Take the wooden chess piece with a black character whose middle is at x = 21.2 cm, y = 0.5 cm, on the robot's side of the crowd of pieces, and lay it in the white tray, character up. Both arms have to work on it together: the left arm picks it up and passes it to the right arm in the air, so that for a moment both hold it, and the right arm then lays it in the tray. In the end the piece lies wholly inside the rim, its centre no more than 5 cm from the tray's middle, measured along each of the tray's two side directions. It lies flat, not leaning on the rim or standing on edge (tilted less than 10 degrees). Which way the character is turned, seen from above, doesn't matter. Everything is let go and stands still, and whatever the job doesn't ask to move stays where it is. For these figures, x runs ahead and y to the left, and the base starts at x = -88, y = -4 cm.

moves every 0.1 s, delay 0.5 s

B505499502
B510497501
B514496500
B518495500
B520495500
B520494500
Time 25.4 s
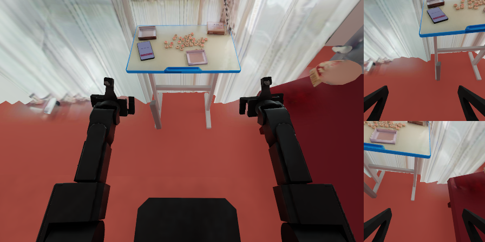C560 R577630351507554584599485501099e584608234 L440631353488552585599516504099e438608235

B520494500
B520494500
B520494500
B520494500
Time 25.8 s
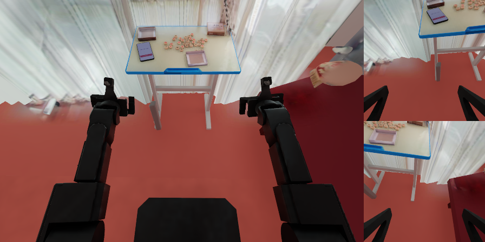C560 R577630349506554584599485502099e586608232 L441630349487552585599516505099e439607231

B520494500
B520494500
B520495500
B520495500
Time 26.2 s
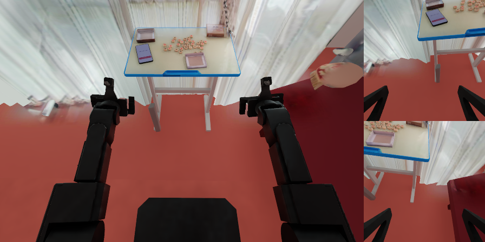C561 R572630350507554584599485501099e580608232 L436631351488552585599516504099e433608233

B520495500
B520494500
B520494500
B521494500
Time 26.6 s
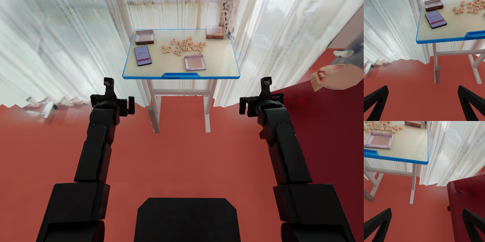C560 R571626351507554584599485501099e578604234 L434627353488552585599516504099e431604235

B521494500
B521494500
B520494500
B520494500
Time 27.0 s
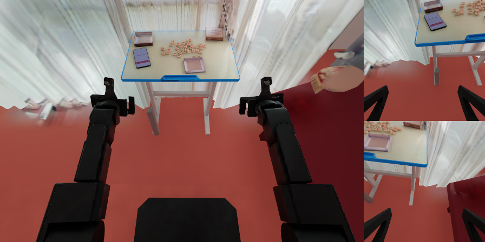C560 R573629351507554584599485501099e581607234 L437629352488552585599516504099e434606234

B520494500
B520494500
B520494500
B520494500
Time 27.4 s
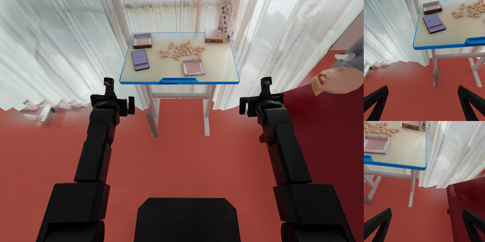C561 R575630349507554584599485501099e582607232 L438630351488552585599516504099e435607233

B520494500
B520495500
B520495500
B520495500
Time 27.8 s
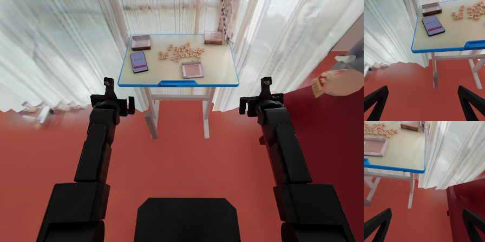C560 R571628351507554584599485502099e579606233 L435629352488552585599516505099e432606234

B520494500
B520494500
B520494500
B520494500
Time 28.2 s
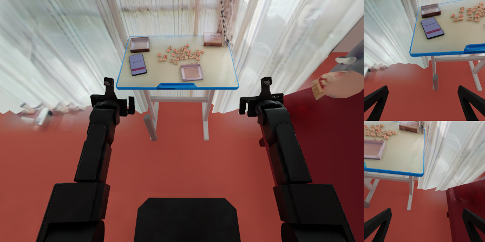C561 R573633348508554584599485500099e579611230 L436633350489552585599516503099e432611232

B520494500
B520494500
B520494500
B520494500
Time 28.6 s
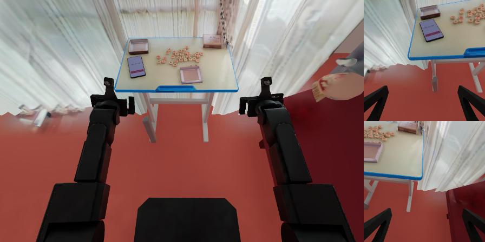C560 R576625352508554584599485501099e583603234 L440626354489552585599516504099e436603236

B520494500
B520494500
B520494500
B520494500
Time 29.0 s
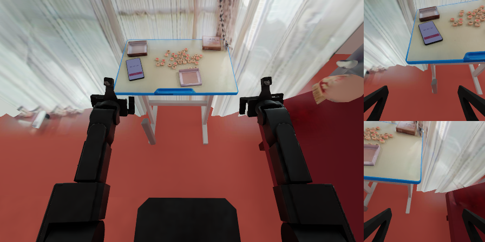C561 R571628352507554584599485501099e578606234 L435629354488552585599516504099e432606236

B520495500
B520495500
B520495500
B520494500
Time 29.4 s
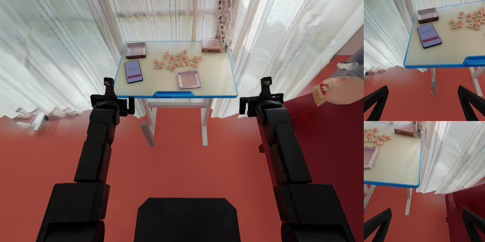C560 R573629350507554584599485501099e580607233 L437629352488552585599516504099e433607234

B521494500
B521494500
B521494500
B520494500
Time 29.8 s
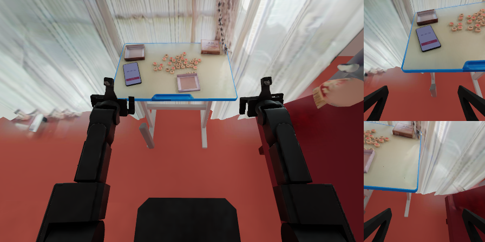C560 R573629351508554584599485500099e579607233 L437630354489552585599516503099e433607236

B520494500
B520494500
B520494500
B520494500
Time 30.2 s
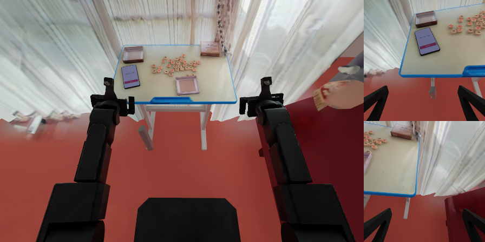C560 R573629350507554584599485502099e581607233 L436629351488552585599516505099e434606233

B520494500
B520494500
B520494500
B520495500
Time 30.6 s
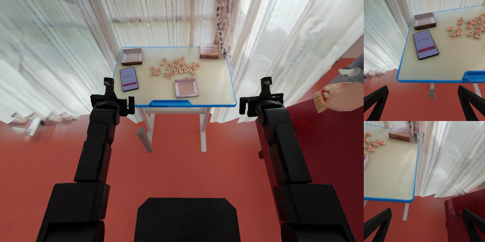C560 R572627352506554584599485502099e580605235 L436628352487552585599516505099e434605234

B520495500
B520495500
B520494500
B520494500
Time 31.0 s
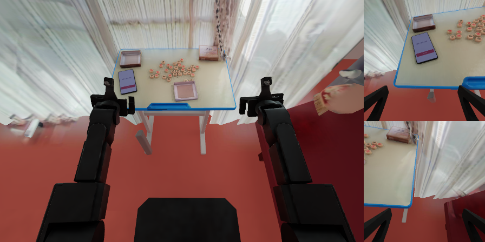C560 R570628352508554584599485501099e577606234 L433629354489552585599516504099e430606235

B520494500
B520494500
B520494500
B520494500
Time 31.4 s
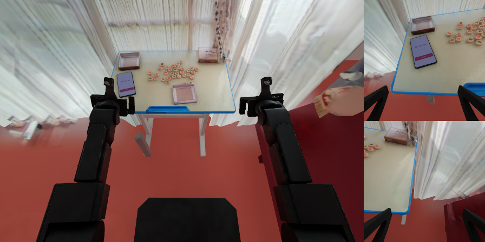C561 R574632350507554584599485502099e581610232 L437632351488552585599516505099e435609233

B520494500
B521494500
B520494500
B521494500
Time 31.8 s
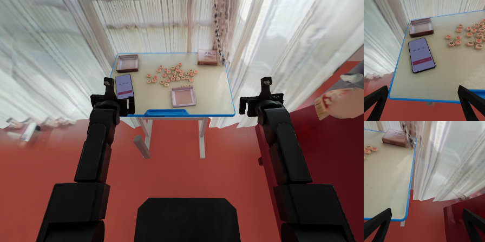C560 R572629350506554584599485502099e581607233 L436630350487552585599516505099e434607232

B520494500
B520494500
B520494500
B520494500
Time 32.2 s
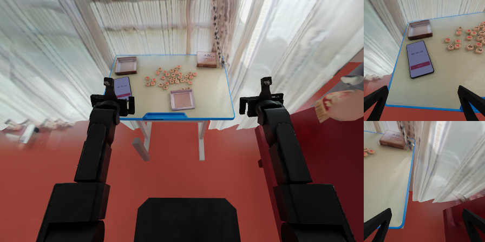C561 R572629350506554584599485503099e581607233 L435630350487552585599516506099e434607231

B520495500
B520495500
B520495500
B520494500
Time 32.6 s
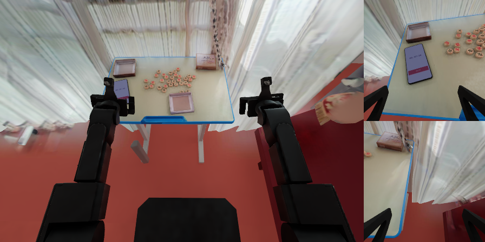C559 R569627353507554584599485501099e576604235 L432627354488552585599516504099e429604236

B520494500
B520494500
B521494500
B521494500
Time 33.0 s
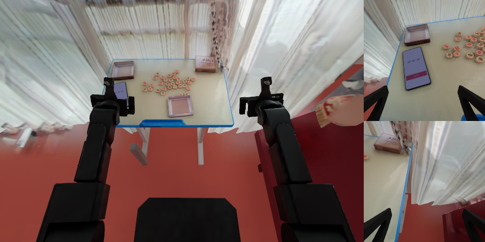C561 R571628355506554584599485502099e579606237 L434629355488552585599516505099e432606237

B521494500
B520494500
B520494500
B520494500
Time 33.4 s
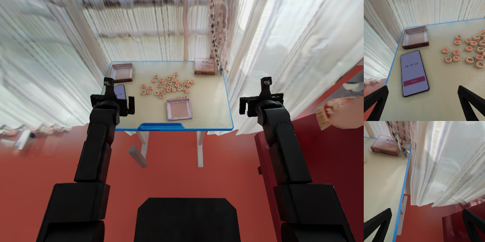C560 R571633350506554584599485503099e580610232 L435633349487552585599516506099e434610231

B520494500
B520494500
B520494500
B520494500
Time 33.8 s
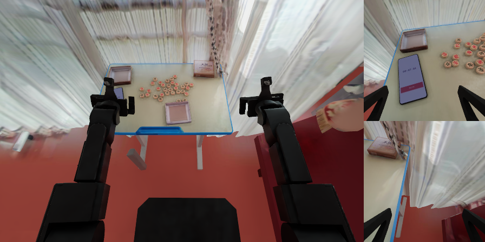C560 R574629352507554584599485501099e581606234 L437629353488552585599516504099e435606235

B520495500
B520495500
B520495500
B520494500
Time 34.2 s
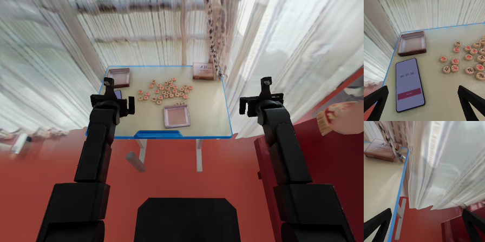C560 R574630350507554584599485501099e581607232 L437630351488552585599516504099e434607233

B515495500
B511496500
B506498500
hold
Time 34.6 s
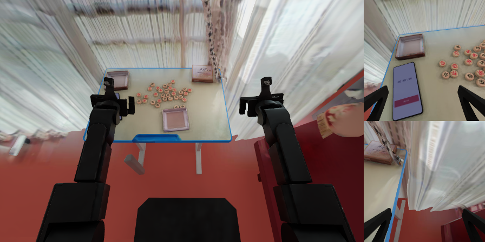C560 R575629355507554584599485501099e582606237 L439629357489552585599516504099e435606239

hold
hold
hold
L511503502493497497460
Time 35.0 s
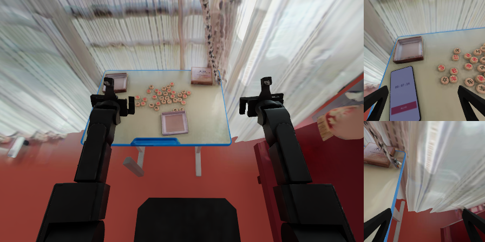C561 R571630349507554584599485501099e578607231 L435630351488552585599516504099e431607233

L523506504485495495460
L538502511485494493460
L544500514485495493473
L529503508491498495489
L526508507490497496500
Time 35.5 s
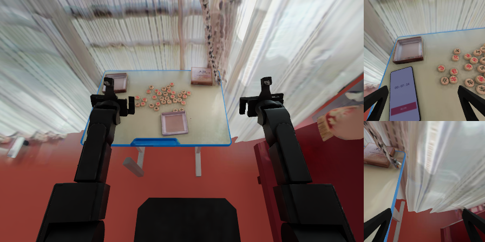C561 R571630349507554584599485501099e578607231 L434631350488554583599515505092e432607234

L527514505485494495500
L529507509491498495500
L532507510490498495500e512493526
L526516505484495496500e509490530
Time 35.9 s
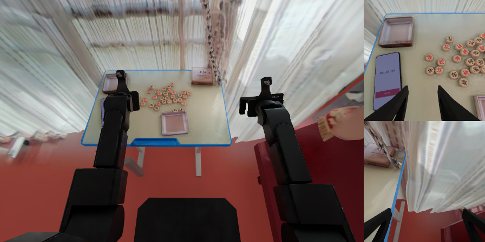C561 R571630349507554584599485501099e578607231 L446633352487572568599508510040e442608242

L522512507489499497500
L525512508490498496500
L525519503486496495500
L524518503488497495500
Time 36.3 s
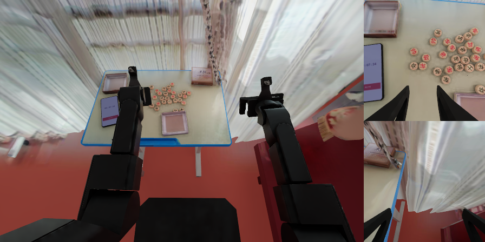C561 R571630349507554584599485501099e578607231 L455636353488582555599504516038e450606250

L518514505490497496500e503488525
L510517501488496496500e497487525
L506517502488498499500
L503510503492498499500
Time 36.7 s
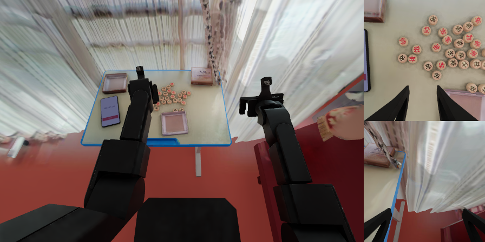C561 R571630349507554584599485501099e578607231 L463641354489591540598502521038e453603259

L502510501496499499500
L502510500
L501510500e493497505
L501509500e492497506
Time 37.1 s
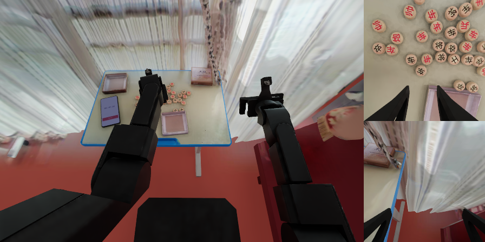C561 R571630349507554584599485501099e578607231 L470647355494597525597500526038e456599267

L494506503
L493506503
L496506502
L498503501
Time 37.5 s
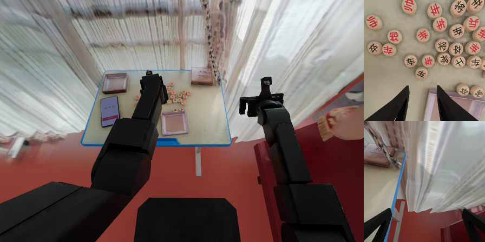C561 R571630349507554584599485501099e578607231 L471651355495598520596500527038e455597271

L498501502
L498500502
L498500502
L498499502
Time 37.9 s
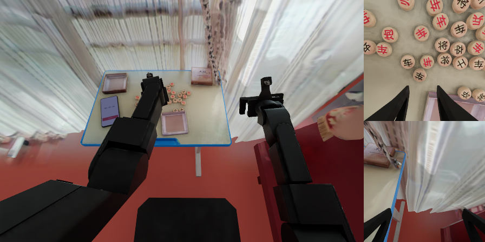C561 R571630349507554584599485501099e578607231 L470653355494598520596500527038e454597272

L498499502
L498499502
L498500501
hold
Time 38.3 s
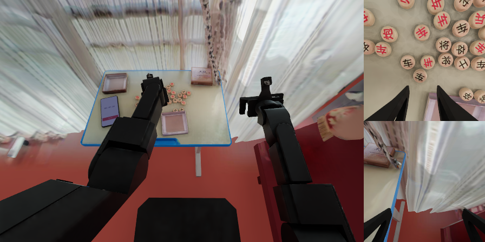C561 R571630349507554584599485501099e578607231 L470654355494598519596500527038e454596272

hold
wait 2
L498506501
L496510503
L496510501
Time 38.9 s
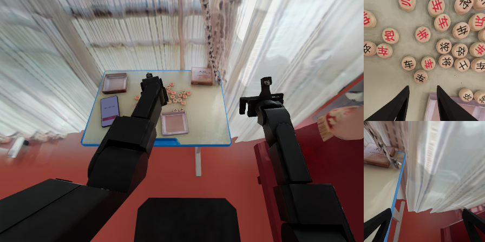C561 R571630349507554584599485501099e578607231 L470654356494598519596500527038e454596273

L497508500
L498508500
L499509500
L499506500e494497505
L500506500e494497505
L496506502500502503500
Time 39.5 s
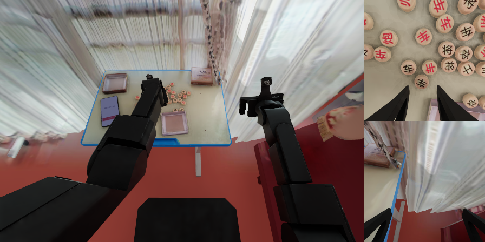C561 R571630349507554584599485501099e578607231 L469656357494598520596501527038e453595274

L499505500
L501503499
L502501500
L502501500
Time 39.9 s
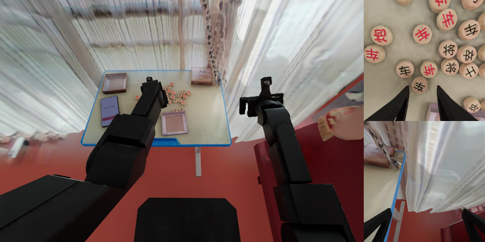C561 R571630349507554584599485501099e578607231 L469659357496598519596498528038e453595275

hold
L502500501
L502499501
L502500500
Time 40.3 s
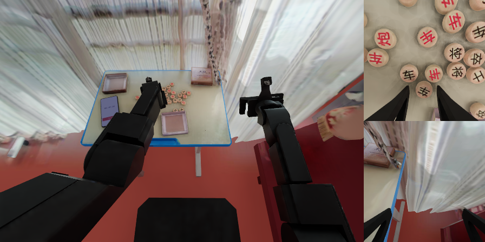C561 R571630349507554584599485501099e578607231 L468661357495598519596500528038e452594276

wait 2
L501500500500500500476
L501500500500500499476
L501500500500500499486
L500500500501500500494
L500500500501500500494
L500501498500500500494
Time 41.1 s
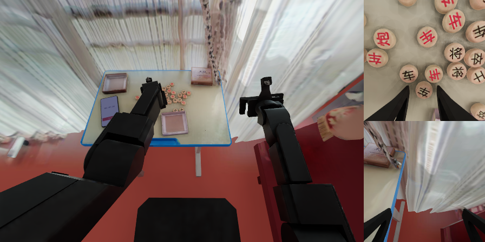C561 R571630349507554584599485501099e578607231 L468661357494598519596500527033e452594276

R494501499495497505460 L500491500500500500504
R489501498489494510460 L500482500
R488496500488494511460 L500477501504508499500
R490488505490495511464 L500478498507516497500
R484487505491494511480 L495482492507518497500
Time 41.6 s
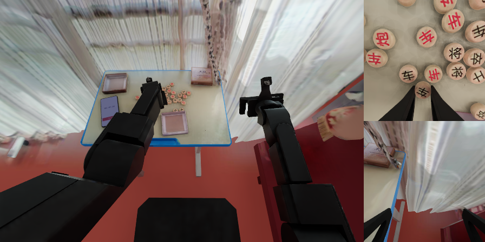C561 R571630349507554584599485501099e578607231 L468661357494598519596500527021e452594276

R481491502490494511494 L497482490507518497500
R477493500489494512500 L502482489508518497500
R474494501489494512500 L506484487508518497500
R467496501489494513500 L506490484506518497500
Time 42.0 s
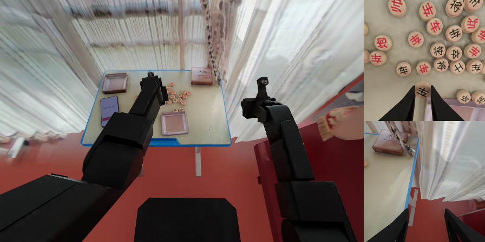C561 R564633346492568573599501510043e578607233 L471653358499598521598497518021e450595274

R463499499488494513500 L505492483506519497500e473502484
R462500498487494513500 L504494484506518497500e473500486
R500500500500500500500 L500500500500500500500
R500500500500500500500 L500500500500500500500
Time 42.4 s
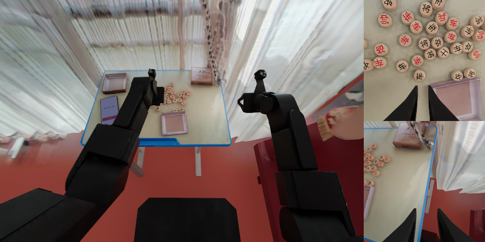C561 R556630345474576559596519518029e578606239 L472646355511595530599491491014e441599266

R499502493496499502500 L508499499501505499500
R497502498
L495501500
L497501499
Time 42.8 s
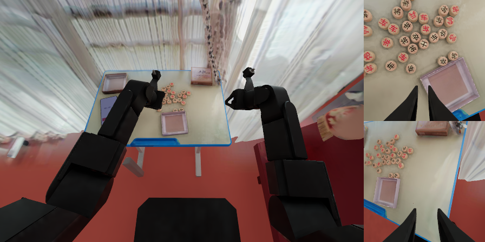C561 R544630344458578545591537521029e573606244 L474643350522592533594488469014e433599261

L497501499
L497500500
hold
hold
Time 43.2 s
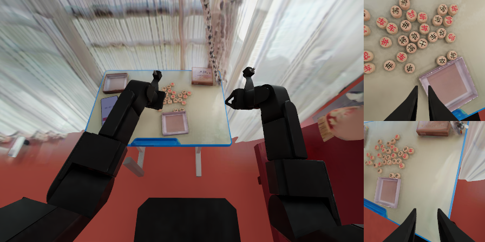C561 R544630343457579544590537521029e573606245 L476643350524592532593487467014e433599262

hold
hold
hold
hold
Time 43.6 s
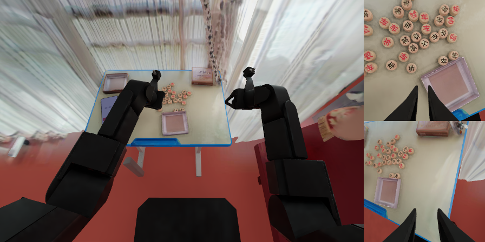C561 R544630343457579544590538521029e573606245 L475643350523592532594488467014e433599262

hold
L499504502497493502524
L498507505495486504524
L505510506493484504515
L508509508493484503500
L505509509493484503500
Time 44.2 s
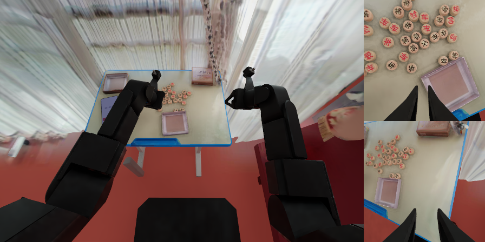C561 R544630343457579544590538521029e573606245 L475643350523592532594488467014e433599262

L501511507492483504500
L501513506492482504500
L503512506492483504500
L502513504494490501500
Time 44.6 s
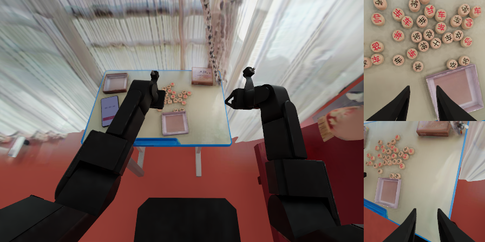C561 R544630343457579544590538521029e573606245 L473645351511595531599493486037e438599264

L502513502497497499500
L498513498e496497505
L499512497e495496505
L494510501
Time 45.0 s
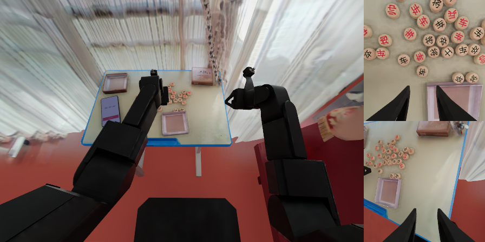C561 R544630343457579544590538521029e573606245 L473648354498597524599500511037e446597270

L495509502
L498507501
L499505499
L500503500
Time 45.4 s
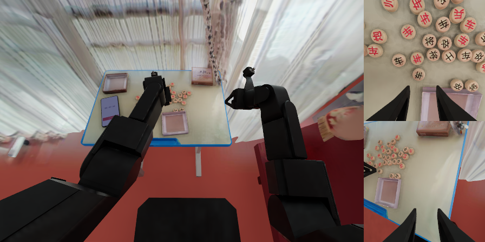C561 R544630343457579544590538521029e573606245 L474652355497598521599499517037e449596273

hold
hold
hold
hold
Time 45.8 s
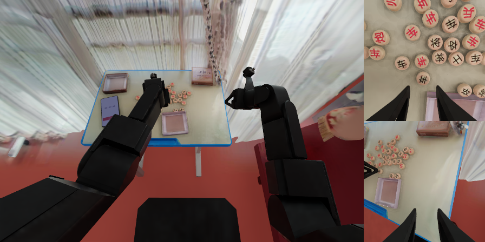C561 R544630343457579544590538521029e573606245 L472654355496598521599501517037e448595274

hold
hold
hold
hold
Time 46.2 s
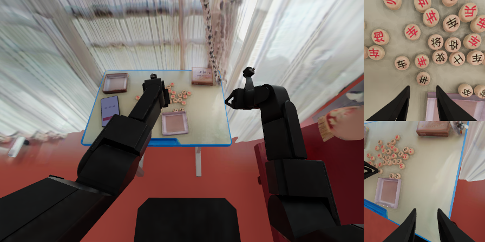C561 R544630343457579544590538521029e573606245 L472654355496598520599501517037e448595274

hold
L499505500
L497509501
L497510500
L497509499
L499508499
L500508499
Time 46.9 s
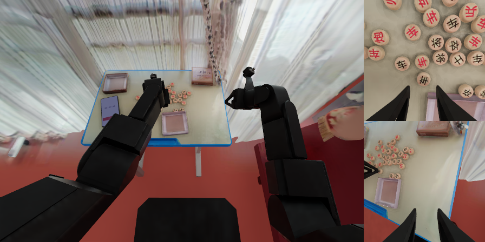C561 R544630343457579544590538521029e573606245 L472655356496598520599501517037e448595274

L500506500
L502506500e499496505
L503507500
L498505500
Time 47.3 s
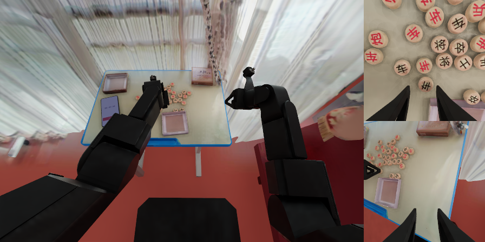C561 R544630343457579544590538521029e573606245 L471658356496598521599501517037e448594275

L496504498
L497501499
L498500500
L498501500
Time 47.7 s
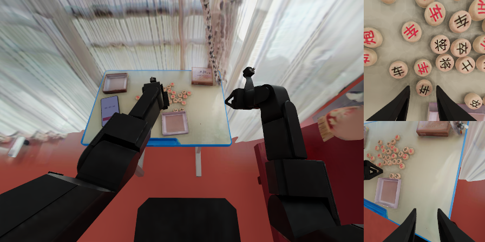C561 R544630343457579544590538521029e573606245 L472660356498598520598499518037e448594276

L498501500
L498501499
hold
hold
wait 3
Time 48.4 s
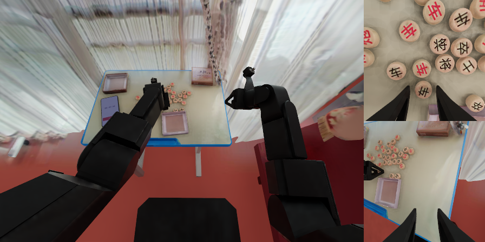C561 R544630343457579544590538521029e573606245 L472661356497598520599499517037e448593276

hold
L500501500499500500478
L500500500499500500478
L500500500500500500486
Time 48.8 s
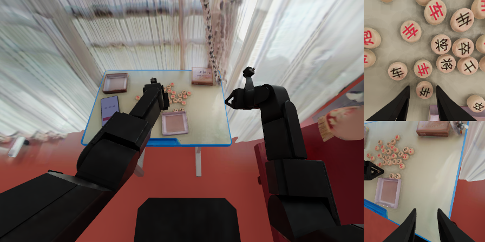C561 R544630343457579544590538521029e573606245 L471661356497598520599500517037e448593276

L500500500500500500494
L500500501500500500494
L500500500500500500494
R497500499495497505500 L500491500500500500504
R493500498490494510500 L500482501
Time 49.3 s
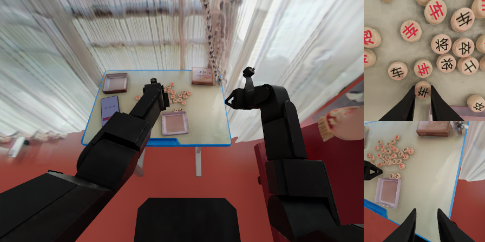C561 R544630343457579544590538521029e573606245 L471661356497598520599500517021e448593276

R493499502488494511500 L501475502504508498500
R493496505489495511500 L503475500507515496500
R490498503489495511500e516489522 L502481493507517495500
R487500500488494511500e518488521 L504483490506518495500
R491504498487492507500 L508482489507518495500
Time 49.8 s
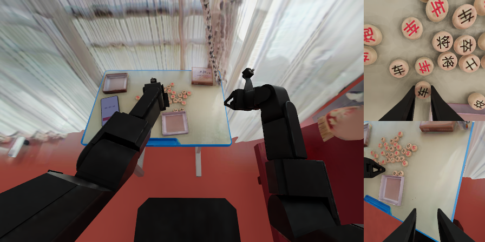C561 R542630341451579538587544521029e573606245 L471660355496598518599501517021e447593276

R491501502487494509500 L510483488507518495500
R485500501487494511500e508487523 L510488485506518495500
R480500500488494512500e509486523 L510491484506518495500
R483506497488492508500 L510492485506517495500
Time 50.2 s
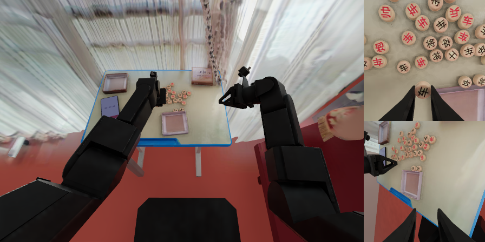C561 R536629341433572521575564519029e574603252 L471651355504597525600496497021e440595272

R488505499486494509500 L509494485506517495500
R486505500492496504500e510486520 L510496485506518495500
R487507500497498497500 L509497484506518495500
R485506497 L508499485505517495500
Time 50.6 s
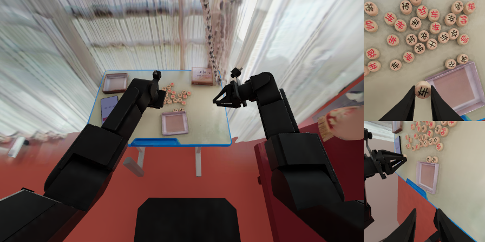C561 R528628340421561502560579513029e577599260 L474645351518594530595492470021e431596266

R481503498 L509500485505517495500
R475503497e501496507 L508501487505517496500
R472504495e502494508 L508502487504518496500
R481507495501497497500 L507502490504517495500
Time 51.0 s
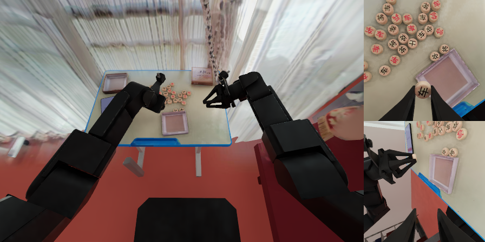C561 R520628339415551489550586506029e578595268 L478642347532589532584490446021e424596263

R488504501 L504502494505516496500
R485503501 L503502496505516497500
R480505499e496495509 L503503496505517497500
R486503499e502493510 L500503499502509498500
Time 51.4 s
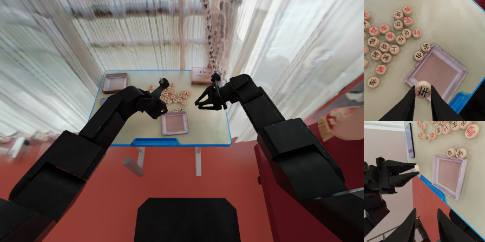C561 R511630338414550489550586504029e576594269 L482641341546584529566490425021e418593262

R493505499 L498503501502508499500
R497505502 L502502499504512497500
R497505502 L501502500503510499500
R495504501 L498502502502506499500
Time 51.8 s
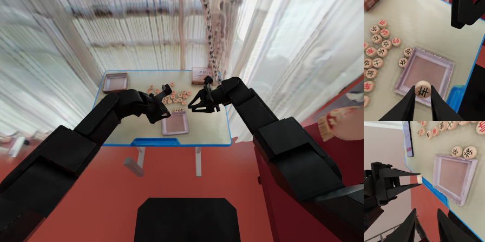C561 R505632337415551489551586505029e575594270 L486642337558578522543493410021e415590265

R492503501 L500502500502506499500
R491503501e500495508 L499502500501506499500
R493503501e501494509 L500500502502506499500
R496503501 L499501503502506499500
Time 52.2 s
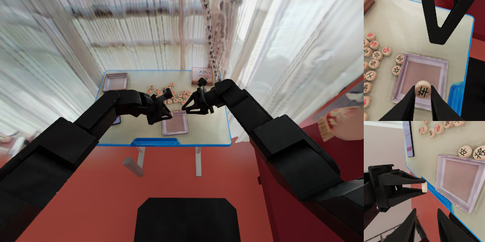C561 R501634337415552488552585505029e574593272 L487642336564575516528497404021e414587269

R500503502 L499501501501504499500
R502502502 L498501501
R501500502
R501500502
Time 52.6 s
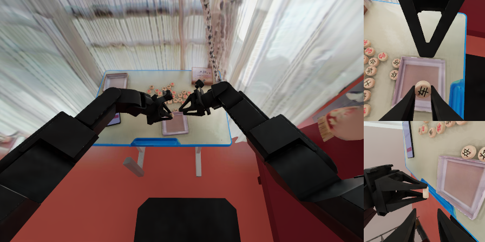C561 R497636336415551488551586505029e573593273 L488643336567573512518499402021e414584272

R501499502
R501499502
R501499502
R501499502
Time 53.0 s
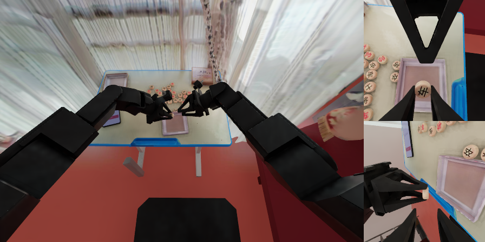C561 R496637336415552488552586505029e573592274 L488643336568572510514501401021e414583275

hold
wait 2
R493504500
R487507500
R483507498
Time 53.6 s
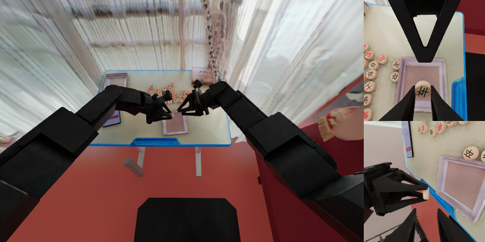C561 R496637336415552488552585506029e572592275 L487643336568572510514501401021e414583275

R483505497
R487504498
R491505499
R491504499
R490504498
R489504498
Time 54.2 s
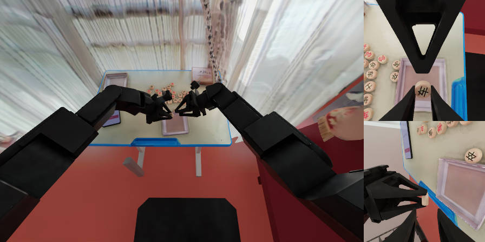C561 R493639337416553489552585506029e570591276 L487643336568572510514501401021e414583275

R490504498
R492502498
R495501499
R497499500
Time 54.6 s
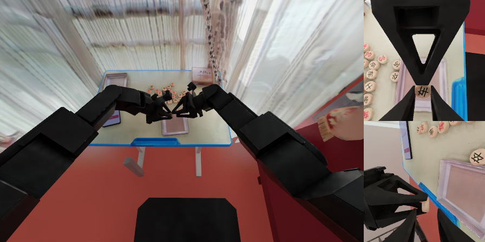C561 R490640337416553489552585506029e568591277 L487643336568572510514501401021e414583275

R497499499
R497499499
R496499499
R496499499
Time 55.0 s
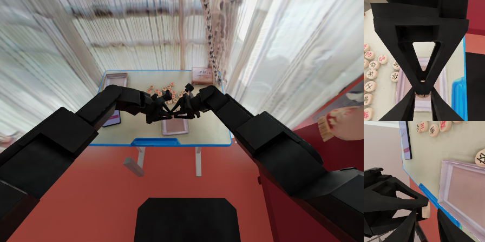C561 R488642336416553489552585506029e566591277 L487643336568572510514501401021e414583275

R497499499
hold
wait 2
R501501500500500500477
R501501500500500500477
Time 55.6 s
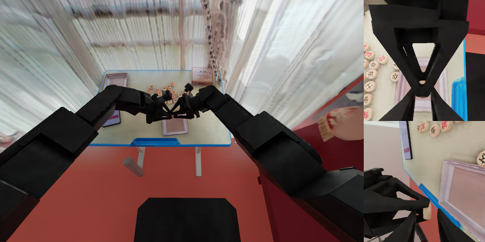C561 R487641336416552488552585506029e565591277 L487643336568572510514501401021e414583275

R500501500500500500489
hold
hold
hold
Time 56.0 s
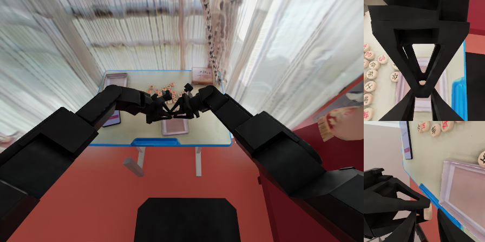C561 R487641336416552488552585506024e565591277 L487643336568572510514501401021e414583275

hold
hold
L500501500500500500515
L501501500500500500515
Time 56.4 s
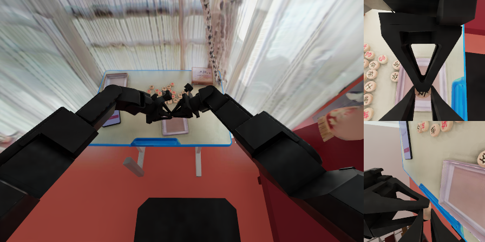C561 R487642336416553488552585506009e565591277 L487643336568572510514501401021e414583275

L501501500500500500511
hold
hold
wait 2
R500507501500506500500 L493493499
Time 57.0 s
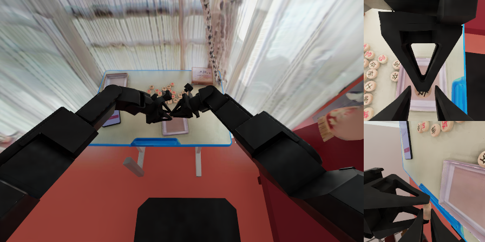C561 R487641336416552488552585506009e565591277 L487643336568572510514501401033e414582275

R500513502500512500500 L485487498
R498520499499516500500 L476482498
R502528501498520499500 L474479496
R506529500498519499500 L477481497
R502525498498516500500 L480485497
R497519496498512501500 L484489497
R496516496498511501500 L487492497
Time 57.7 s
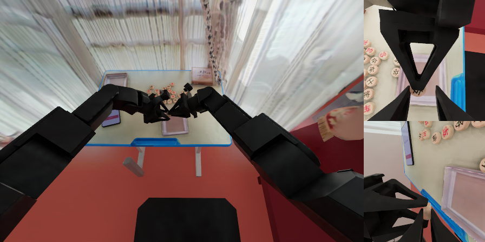C561 R484642338414552498552586503009e564593275 L483641336567573510514500401035e411581274

R500515496498511500500 L490495496
R502516493498509500500 L491495496
R501514492498508500500 L492496496
R499509495499505500500 L494497497
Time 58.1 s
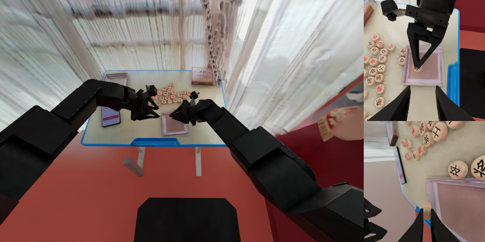C561 R486651341417552519551585489009e563597269 L474635335568573510514501401035e404578271

R498506495 L495498497
R500507496 L494497497
R502510495e504499502 L492497497
R503510495e505499503 L494497497
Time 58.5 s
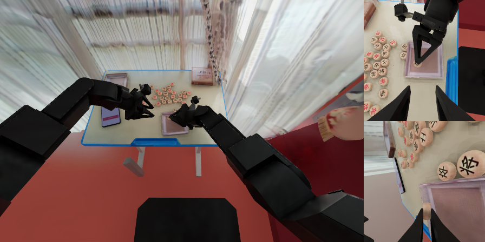C561 R485655341421553530549585481009e560600265 L470634335567573510514501401035e402577270

R504510494 L498498497
R510507501 L501499497
R511506502 L501499497
R511506502 L501499497
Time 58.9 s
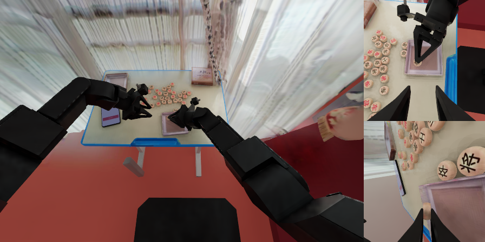C561 R484655341421551533547586480009e559600264 L468633334567573510514501401035e400576270

R510505502 L501499497
R509504502 L501499498
R504502501
hold
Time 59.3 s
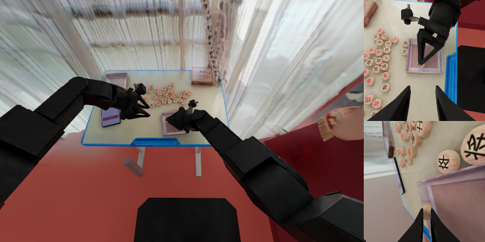C561 R482656339420551532547586480009e559600264 L467633335567573510514501401035e399575269

hold
hold
hold
R500501500500500500511
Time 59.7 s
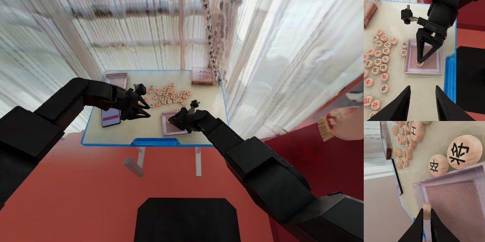C561 R484658339421552532548585479009e560600264 L467632334568573510514501401035e399576269

R500500500500500500511
R500500500500500500508
hold
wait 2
R502500500
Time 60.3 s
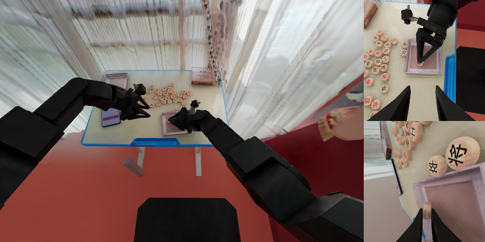C561 R485658340421553532548585479015e560600264 L467632334568573510514501401035e399576269

R504501500
R508501499
R511500499
R514497498
R514495497
R517487496
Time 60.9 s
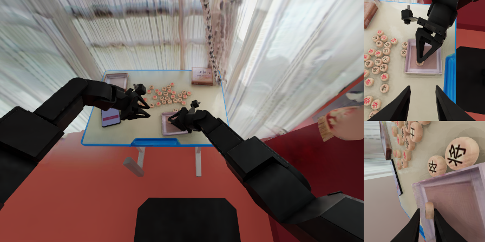C561 R485658340421553532548585479019e561600264 L467632334568573510514501401035e399576269

R520484491
R524470492500500501521
R526458494501500501521
R514467498503500502512
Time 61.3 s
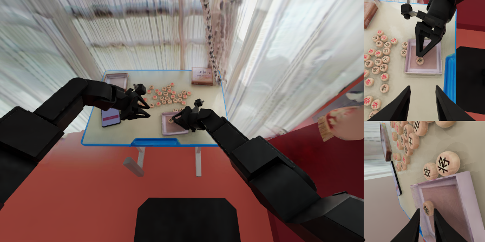C561 R489657341422553532549585480019e564600264 L467632334568573510514501401035e399576269

R502483498503500502500
R495501494
R495504493
R495504492
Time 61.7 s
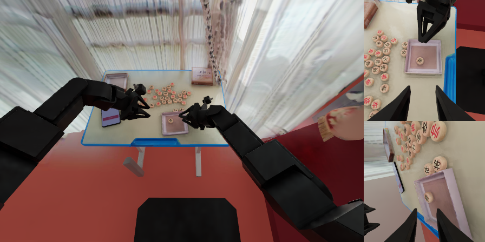C561 R499649339422555531550584477032e571601260 L467632334568573510514501401035e399576269

R495504492
R495503494
R495500497
R496498499
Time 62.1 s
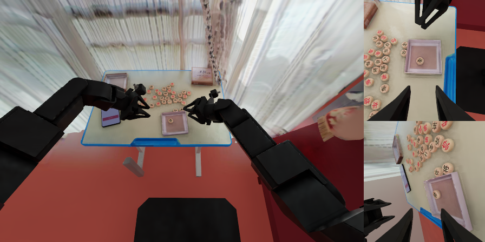C561 R503642341422553534549585479039e576601258 L467632334568573510514501401035e399576269

R498499499
hold
hold
hold
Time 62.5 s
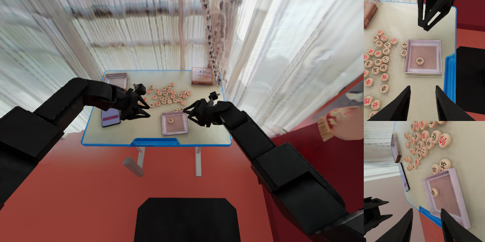C561 R502643339422553533549585479039e576601257 L467632334568573510514501401035e399576269

hold
hold
hold
hold
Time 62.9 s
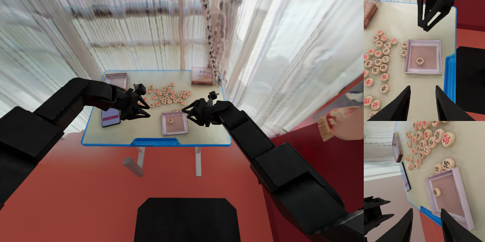C561 R501643339422553533548585479039e575601257 L467632334568573510514501401035e399576269

hold
hold
hold
hold
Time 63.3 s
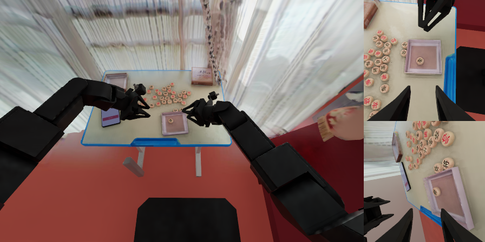C561 R501643339422553533548585479039e575601257 L467632334568573510514501401035e399576269

hold
hold
hold
hold
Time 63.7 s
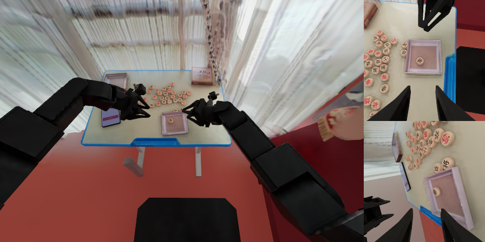C561 R501643339422553533548585479039e575601257 L467632334568573510514501401035e399576269

done
